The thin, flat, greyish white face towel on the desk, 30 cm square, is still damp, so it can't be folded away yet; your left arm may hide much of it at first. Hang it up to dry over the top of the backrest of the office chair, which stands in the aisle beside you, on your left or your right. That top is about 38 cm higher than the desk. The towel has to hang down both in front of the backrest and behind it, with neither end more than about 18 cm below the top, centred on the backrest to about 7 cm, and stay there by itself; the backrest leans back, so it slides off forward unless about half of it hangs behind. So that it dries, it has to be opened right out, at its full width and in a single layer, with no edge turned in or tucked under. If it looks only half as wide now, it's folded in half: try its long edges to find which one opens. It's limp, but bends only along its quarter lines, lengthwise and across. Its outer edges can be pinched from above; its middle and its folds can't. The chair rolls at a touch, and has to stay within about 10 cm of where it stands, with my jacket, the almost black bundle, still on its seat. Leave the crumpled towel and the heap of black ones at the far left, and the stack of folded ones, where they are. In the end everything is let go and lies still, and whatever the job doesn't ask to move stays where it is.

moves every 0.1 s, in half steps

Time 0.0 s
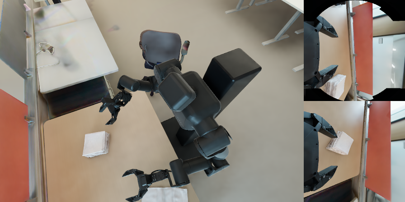C560 R408740348431559457447500585108e507731417 L453738245407525475474500597108e593731287

L501500498e502500497
L505504499e509496489
L511508497499502497500e517492478
L517514494499502495500e524486465
L522516490499502493500e530480455
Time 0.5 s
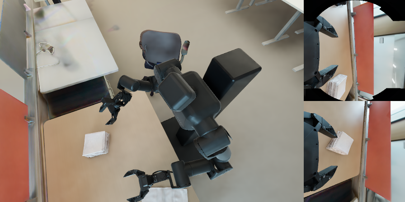C560 R408740348431559457447500585108e507731417 L456740244407527476475500597108e597729281

L527516490499504493500e536472445
L532518488499504490500e539464435
L535522488498504487500e540456426
L535522490499504486500e538446421
L537524491502504485500e534436416
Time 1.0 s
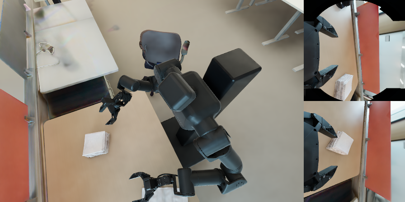C560 R408740348431559457447500585108e507731417 L463745242409535478478502597108e605720266

L541524493501506482500e529428413
L543528492500506479500e520418408
L542528494501504478500e509410408
L543532497501504473500e495406407
L544532500502504471500e482402411
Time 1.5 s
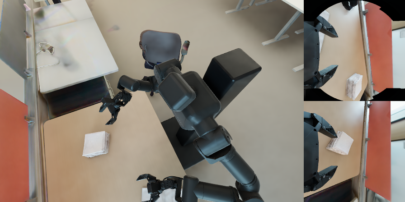C560 R408740348431559457447500585108e507731417 L474753241418555483481502598108e608697241

L545530502502502469500e470398416
L547534506499502465500e454398423
L548534509499502465500e441400430
L550534513497502464500e429404439
L554534515497502461500e419412449
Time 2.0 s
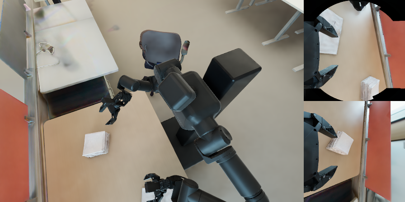C560 R408740348431559457447500585108e507731417 L487762242439578483482508598108e594672224

L555532517495502460500e408418459
L555532520492502461500e399428468
L559526513488500461500e399434479
L557522517490502462500e399446488
L558518519490504462500e401454496
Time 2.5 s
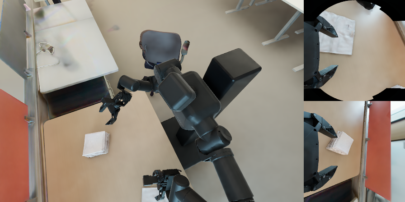C560 R408740348431559457447500585108e507731417 L503769246470592476487521597108e570656217

L556514516488502465500e404462503
L550510513487502470500e410472509
L548506513488504472500e420478512
L541502512489504475500e429484515
L535502511490504478500e439490514
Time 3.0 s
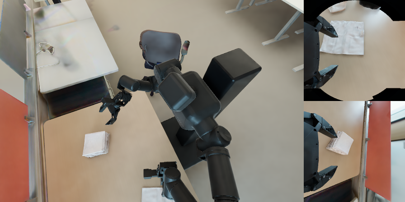C560 R408740348431559457447500585108e507731417 L515770248494594466495534594108e550649219

L530500508491504483500e451494513
L520500505494502490500e466494511
L511500504497502494500e480496507
L508500502e492500502
hold
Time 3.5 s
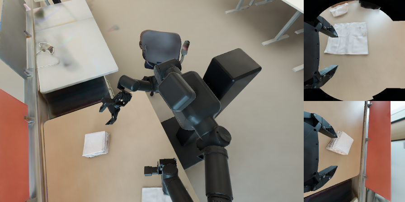C560 R408740348431559457447500585108e507731417 L519770249500593462499538593108e544648221

hold
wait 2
L502526488507502499460
L505552475516502500460
L511560469517500498460
L509554475514500499460
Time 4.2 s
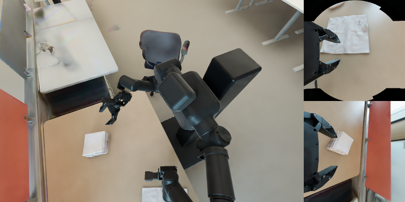C560 R408740348431559457447500585108e507731417 L519779246499596473501527596068e546650220

L507544483510500499460
L506536490504498498463
L505530496501498498476
L500526500500500500489
L500522500
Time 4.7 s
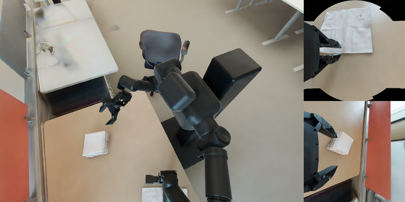C560 R408740348431559457447500585108e507731417 L520787244500597475501525597027e545655220

L498518499
L498510499
L497510501
L496514500
L498514499
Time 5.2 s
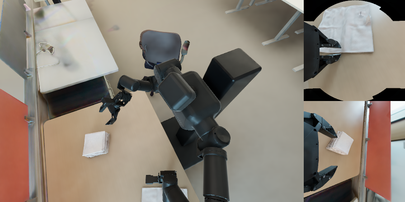C560 R408740348431559457447500585108e507731417 L520790244500597475501525597027e544657220

L498510499502500501473
L497506501502500501473
L498502499500500500481
L498502499500500500492
L498500499500500500492
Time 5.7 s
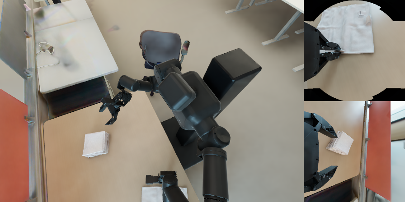C560 R408740348431559457447500585108e507731417 L520791244500597476501524597009e543658220

L498500499500500500492
hold
L487492523502496501492
L475482548503494502492
L467484566506494501492
L468492569506492501492
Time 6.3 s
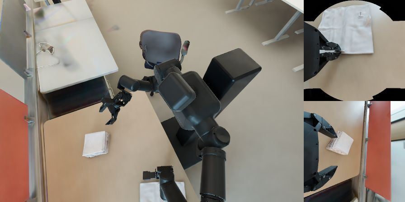C560 R408740348431559457447500585108e507731417 L516789252501598478497522598009e540658222

L468496569506492501492
L469498570506494501492
L468498569506494501492
L468500572506492501492
L480500546504496500492
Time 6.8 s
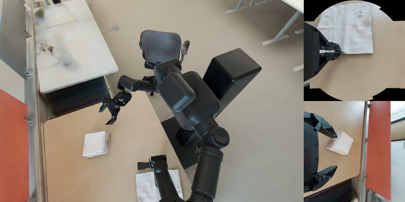C560 R408740348431559457447500585108e507731417 L508788269501599483489517598009e530662226

L480502544504496500492
L474502554504492500492
L467502566506492501492
L472504562506494501492
L475506552506494501492
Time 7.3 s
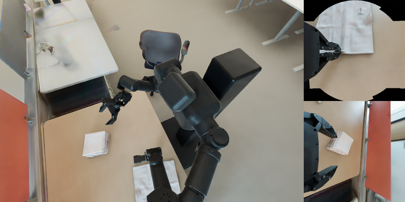C560 R408740348431559457447500585108e507731417 L501789283502599488483512598009e522667232

L480508544504496500492
L483506534502496501492
L490504522
L493504517502498501492
L493506517
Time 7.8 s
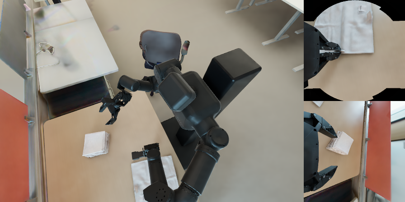C560 R408740348431559457447500585108e507731417 L498790290501599490481510598009e518670235

L493504517
L494504515503498499492
L493504512
L493504512
L495504513500498500492
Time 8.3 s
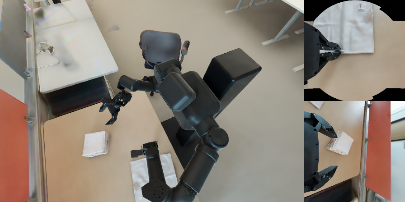C560 R408740348431559457447500585108e507731417 L496791293502600491479509597009e516672237

L496504507
hold
hold
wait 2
L500500500500500500524
L500500500500500500524
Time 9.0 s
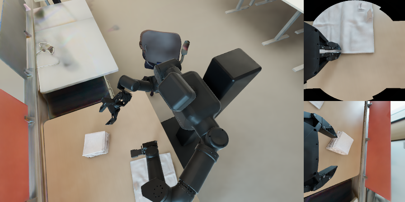C560 R408740348431559457447500585108e507731417 L496791294502600491479509597017e515672237

L500500500500500500520
L500500500500500500509
hold
hold
hold
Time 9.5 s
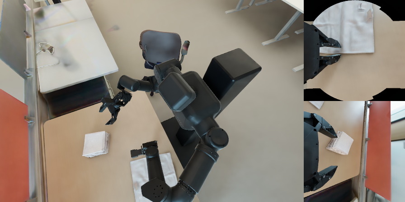C560 R408740348431559457447500585108e507731417 L496791294502600491479509597032e516671237

hold
L505460487
L510420474
L512410447
L516420431
L522442425
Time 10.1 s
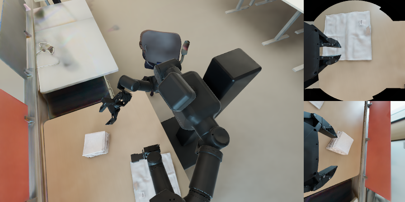C560 R408740348431559457447500585108e507731417 L499776285502600491479509597032e525660229

L520456433
L520466440
L521470438
L523472435
L520474436
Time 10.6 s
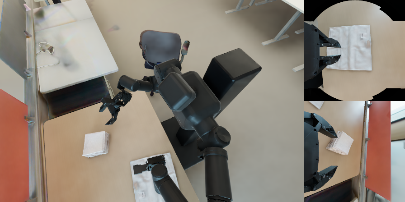C560 R408740348431559457447500585108e507731417 L505767268502600491479509597032e545652220

L520476436
L520478433
L517480438
L509486459
L509490468
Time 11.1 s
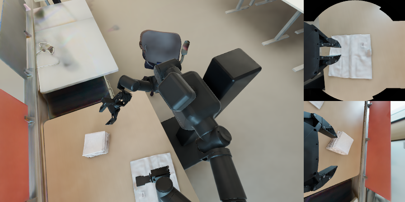C560 R408740348431559457447500585108e507731417 L510762254502600491479509597032e560651218

L511492469
L509492468
L508494474
L507496479
L507496483
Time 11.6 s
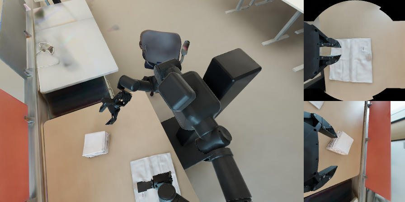C560 R408740348431559457447500585108e507731417 L512761248502600491479509597032e567651217

L504496484
L503496486
L506496485
L505498487
L502498492
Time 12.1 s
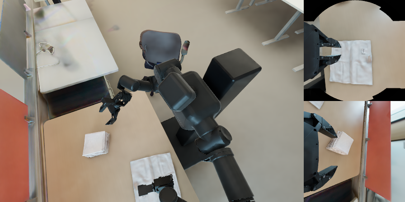C560 R408740348431559457447500585108e507731417 L513760245502600491479509597032e570652217

hold
hold
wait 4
R501496489497498501500e498500499
R507486460494494503500e493500496
R517472418486488504500e483498493
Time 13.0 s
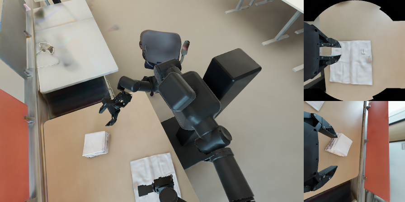C560 R410738343432557454445502583108e506731416 L513760245502600491479509597032e570652217

R531458382477484503500e475498488
R544448357472480500500e469496485
R566444344470478497500e463494484
R583444342468478491500e462492483
R602456349469480482500e460492482
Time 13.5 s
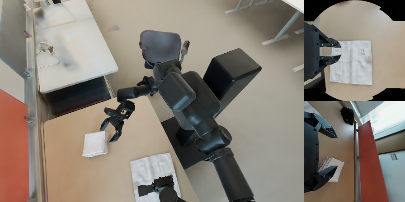C560 R422726310442544432434523572108e500730413 L513760245502600491479509597032e570652217

R615474363473482471500e460490482
R625500382481484461500e457488482
R627528407490490453500e459486483
R629558431503494446500e461486484
R630586457516494444500e462484485
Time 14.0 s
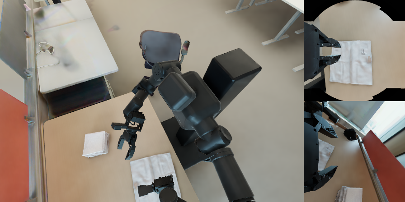C560 R453728284466551421444557560108e490727409 L513760245502600491479509597032e570652217

R625606486526496446500e465484489
R620620515537500447500e468484491
R612624538545502454500e470484492
R599616556546502459500e473484494
R584604566545502466500e477486496
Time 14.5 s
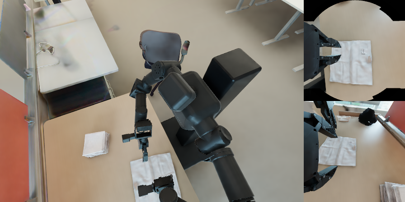C560 R483757289496582443472554579108e483724407 L513760245502600491479509597032e570652217

R565586567540502474500e481488496
R547562555530502483500e486492497
R526536535519502490500e492494498
R510514515509500496500e497498498
R500502504
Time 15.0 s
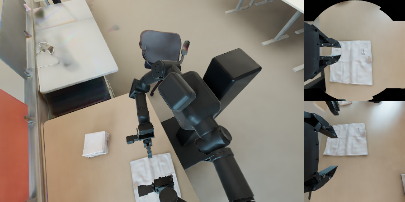C560 R493770300508593463480538591108e480722406 L513760245502600491479509597032e570652217

hold
hold
hold
R504526489507500504460
R511552476515500506460
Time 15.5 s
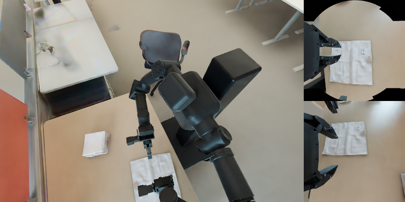C560 R493774299506594467480534592096e480722404 L513760245502600491479509597032e570652217

R517564478517498503460
R512556484515498502460e482492451
R504546489511498504460e474484460
R499534493507498504464
R499530497503500502477
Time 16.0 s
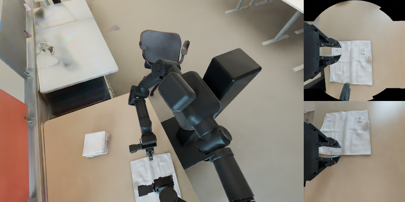C560 R495785296505597476478524594032e478722394 L513760245502600491479509597032e570652217

R500526500500500500490
R502520501e485488498
R502518504e481486496
R495512504
R497512501
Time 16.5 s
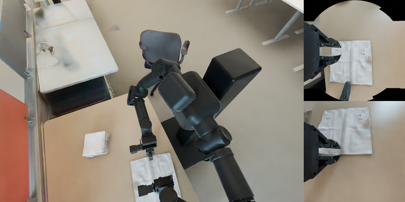C560 R495789296505597476478525594026e476720394 L513760245502600491479509597032e570652217

R499514502
R499514502
R502510501500500500473e485488494
R502508501502500501473e482486492
R497504501501500503482
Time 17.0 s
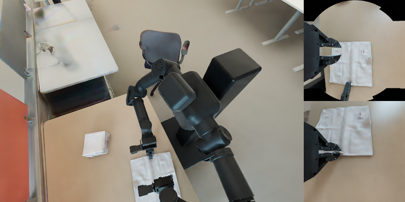C560 R495792296505597476478524594009e474719393 L513760245502600491479509597032e570652217

R500502500500500500492
R500502500500500500492
R500502500500500500492
hold
R487472515492506498492
R475442532482510495492
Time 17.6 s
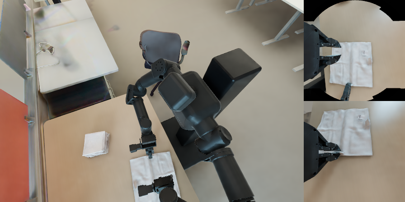C560 R494788297505596472480528594009e474717398 L513760245502600491479509597032e570652217

R460426551476516493492
R455424562475520495492
R454430577477524496492
R456436585479524497492
R466454584484520500492
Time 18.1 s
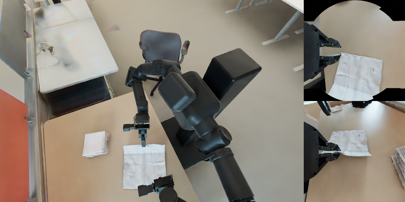C560 R484772312502589453496547588009e473709425 L513760245502600491479509597032e570652217

R475468576488516500492
R481474570489514499492
R486484545494508499492
R488488549497508501492
R490482559495510501492
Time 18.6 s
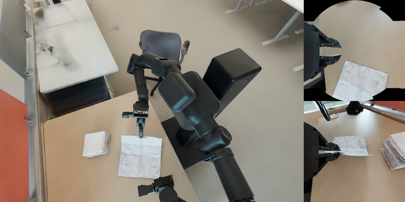C560 R478765328496584445506555584009e478695445 L513760245502600491479509597032e570652217

R487484575495514501492
R495490550497508498492
R498494552498506499492
R495488562497506501492
R494492579500508500492
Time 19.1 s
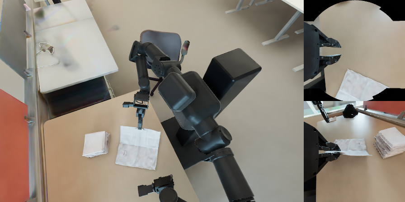C560 R476762342491581442512558580009e483678457 L513760245502600491479509597032e570652217

R498494552500506500492
R503496552500504500492
R506492563500504500492
R503494580503506499492
R505496551
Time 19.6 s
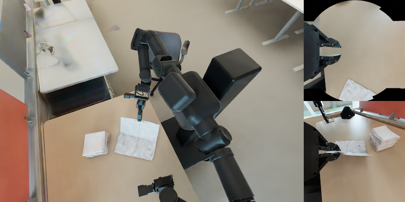C560 R475760356488580442515560579009e488659463 L513760245502600491479509597032e570652217

R507496552
R508488562
R506488579505502499492
R504494553
R505490549505500499492
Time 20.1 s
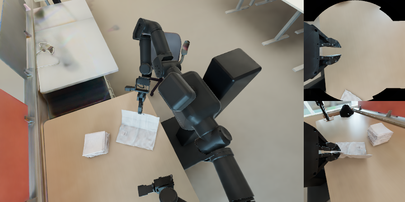C560 R476758371488582444516558580009e494640463 L513760245502600491479509597032e570652217

R506484559504498498492
R499482575507500499492
R496490551507500499492
R496486551510498499492
R496480560510496499492
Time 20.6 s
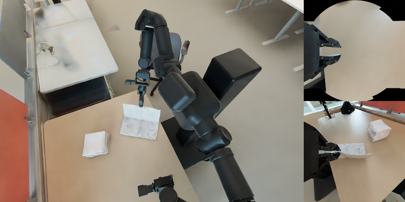C560 R477754385491585448516553583009e501626459 L513760245502600491479509597032e570652217

R489476572513498501492
R492484546509500500492
R490482545513498498492
R491476557518494496492
R483470571522494498492e534458476
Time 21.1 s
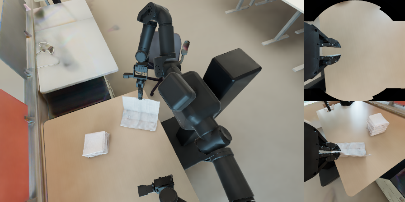C560 R475749399494591459515542590009e507615454 L513760245502600491479509597032e570652217

R486480545513496501492e526476487
R482478543518496501492
R484472556527496497492
R481472554524496498492
R482474552527494497492
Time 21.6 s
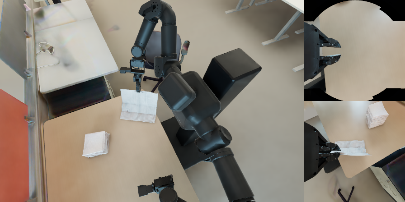C560 R472743412497597476513524596009e511608449 L513760245502600491479509597032e570652217

R481472558534494496492
R479470557539492497492
R481472554539492497492
R484476548539494497492e474486476
R485476547539494497492e471490479
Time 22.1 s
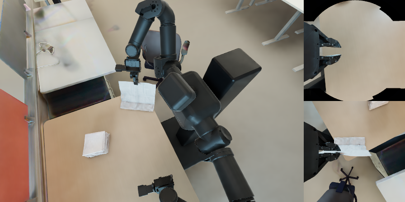C560 R467736427500599510509490599009e507602441 L513760245502600491479509597032e570652217

R487476543537494496492
R488478541534496496492
R491486527524496498492
R495478536526496499492
R497464554533496498492
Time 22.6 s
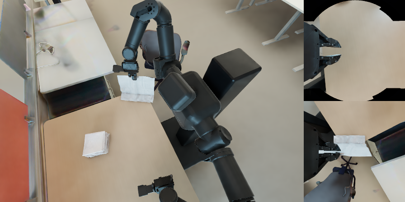C560 R465730438502593537505463593009e501599435 L513760245502600491479509597032e570652217

R499474534522498498492e495492485
R501492510507500499492e499502502
hold
hold
hold
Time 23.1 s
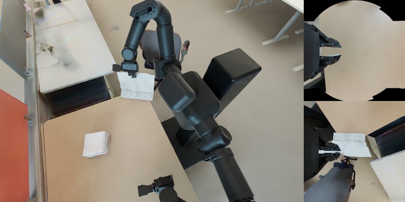C560 R465728441502590543505457590009e501598434 L513760245502600491479509597032e570652217

hold
hold
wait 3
R510494527496494500492
R520490553494488499492
R528484569493490501492
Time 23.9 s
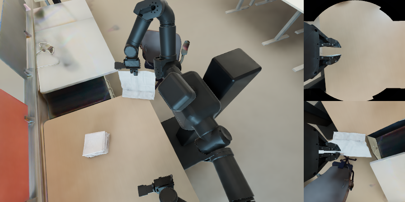C560 R468727447500592540499460592009e508597435 L513760245502600491479509597032e570652217

R517488547495494501492
R521466556493496501492
R527444573488492500492
R529418586489498503492
R528410576489504503492e613516507
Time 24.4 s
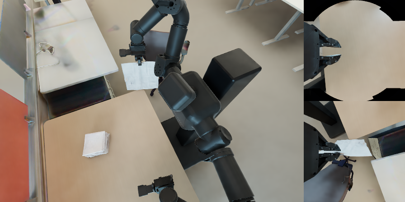C560 R475715462499595531493469595009e529596435 L513760245502600491479509597032e570652217

R527402570492506502492e595524511
R524402562491508504492
R526400563495512504492
R528400564498514503492
R532404564499516502492
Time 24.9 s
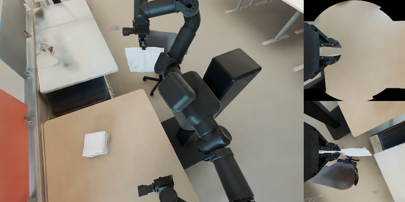C560 R483694477502597525500475597009e545600436 L513760245502600491479509597032e570652217

R534408565501516503492
R539412568501516503492
R542414568500518504492e507482467
R546420570501520503492e492462449
R560420576504522498492
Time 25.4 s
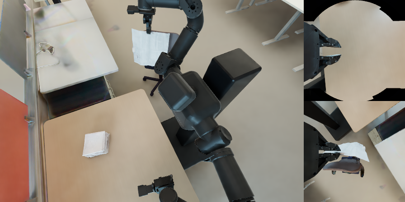C560 R494671495503597523516476596009e548599432 L513760245502600491479509597032e570652217

R561428579502520497492
R561432583503518499492
R550450577503512499492
R542464568504508498492
R535474564504504498492
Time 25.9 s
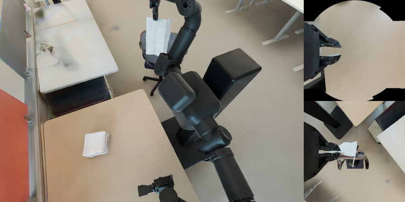C560 R506658514507597525525475593009e544597430 L513760245502600491479509597032e570652217

R523482541
R521490544
R521492560503500499492
R527494573505502499492
R516496544
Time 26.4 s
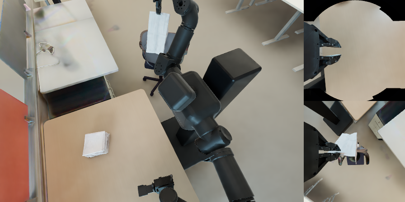C560 R511656527508596527525472593009e541599436 L513760245502600491479509597032e570652217

R515504543503502499492
R517508558504500500492
R523514568504500500492
R521522567
R519530564
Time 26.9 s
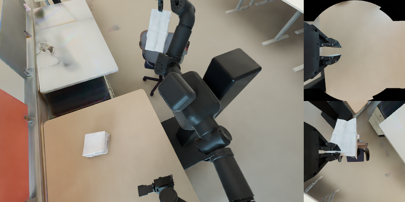C560 R515659542508595530525469592009e539605444 L513760245502600491479509597032e570652217

R518534561
R518540557
R518548554
R515552550
R514556545497500501492
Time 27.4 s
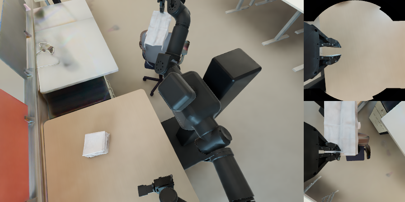C560 R519670556508595530524469592009e536615454 L513760245502600491479509597032e570652217

R512562539495500501492
R512564535493502501492
R509568524492502502492
R506572517489500503492
R506570513489500503492
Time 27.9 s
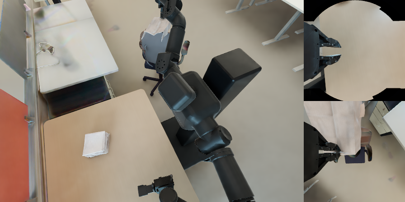C560 R521687562506597523525476594009e532626462 L513760245502600491479509597032e570652217

R502564504489502503492
R503556495488502505492
R503546495489500503492
R502528497495500501492
R500522496495500501492
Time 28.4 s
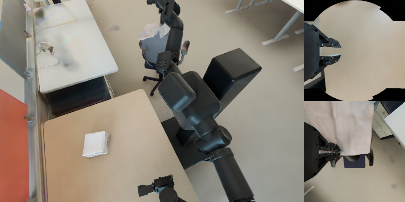C560 R521698562504599516525484595008e530634466 L513760245502600491479509597032e570652217

R500522491493500501492
R499522493495500501492
R499518493495500501492
R501514494
R500514496497502501492
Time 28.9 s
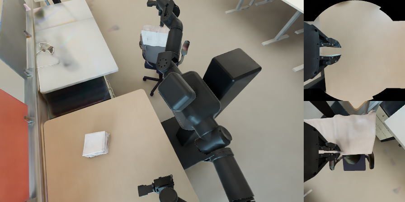C560 R521703560503599511525489596008e529637467 L513760245502600491479509597032e570652217

R502514497495502501492
R502514497
R501508498e495500501
hold
R507496499
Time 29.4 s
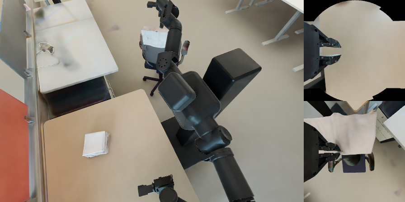C560 R520705559501600508526492596008e528638467 L513760245502600491479509597032e570652217

R506496501
R503496502
hold
hold
hold
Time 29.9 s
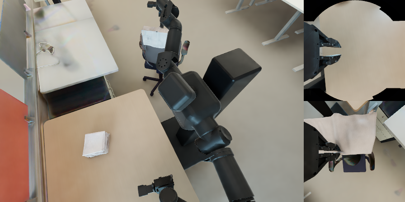C560 R521705559502600509526491596008e528638467 L513760245502600491479509597032e570652217

hold
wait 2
R500500500500500500524
R500500500500500500524
R500500500500500500520
R500500500500500500508
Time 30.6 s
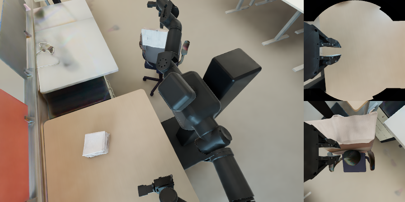C560 R521705559502600509526491596030e528638467 L513760245502600491479509597032e570652217

hold
hold
hold
hold
R497454489508500498500
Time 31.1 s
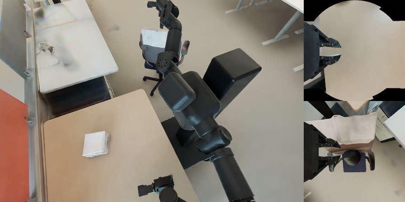C560 R521705559502600509526491596031e528638467 L513760245502600491479509597032e570652217

R494410478516500496500
R492384461519498495500
R486388448519498495500
R480402434520498493500
R476412422520498493500
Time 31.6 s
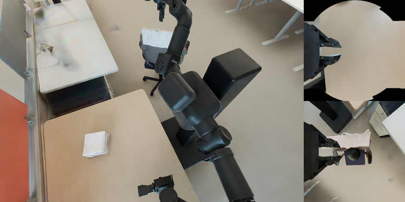C560 R518680547507596526526474593031e539613452 L513760245502600491479509597032e570652217

R476436422516498496500e526428423
R481454429514498496500e520444433
R486466437513500494500
R488476456509500496500
R487484463506498497500
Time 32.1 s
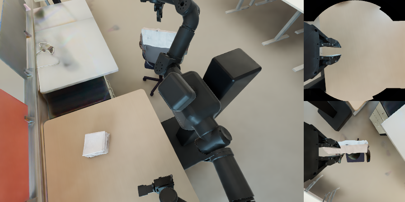C560 R514671533509593535524464590031e544602439 L513760245502600491479509597032e570652217

R490488465508500498500
R490490465507500499500
R492492470505498499500
R494494478
R494494483
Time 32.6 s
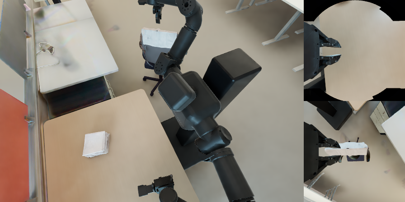C560 R512669526511591539523459588031e547600434 L513760245502600491479509597032e570652217

R497494485503500499500e513506501
R497494485e515506502
R492496486504500500500
R494494487
R497496489
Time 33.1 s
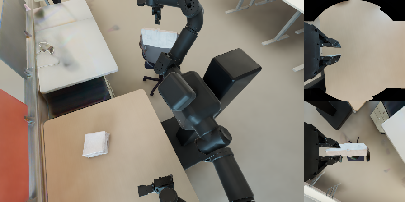C560 R511668522512590541523457587031e549600433 L513760245502600491479509597032e570652217

R500498496
hold
hold
hold
hold
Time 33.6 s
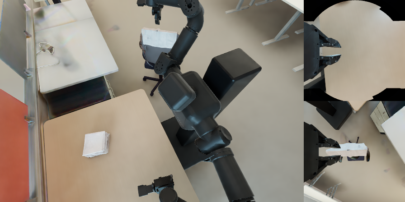C560 R511668522511590542523457587031e549600433 L513760245502600491479509597032e570652217

hold
hold
hold
hold
hold
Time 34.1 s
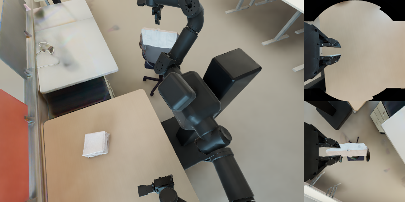C560 R511668522511590542523457587031e549600433 L513760245502600491479509597032e570652217

hold
hold
hold
hold
hold
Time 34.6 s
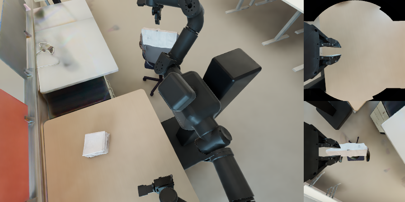C560 R511668522511590542523457587031e549600433 L513760245502600491479509597032e570652217

done
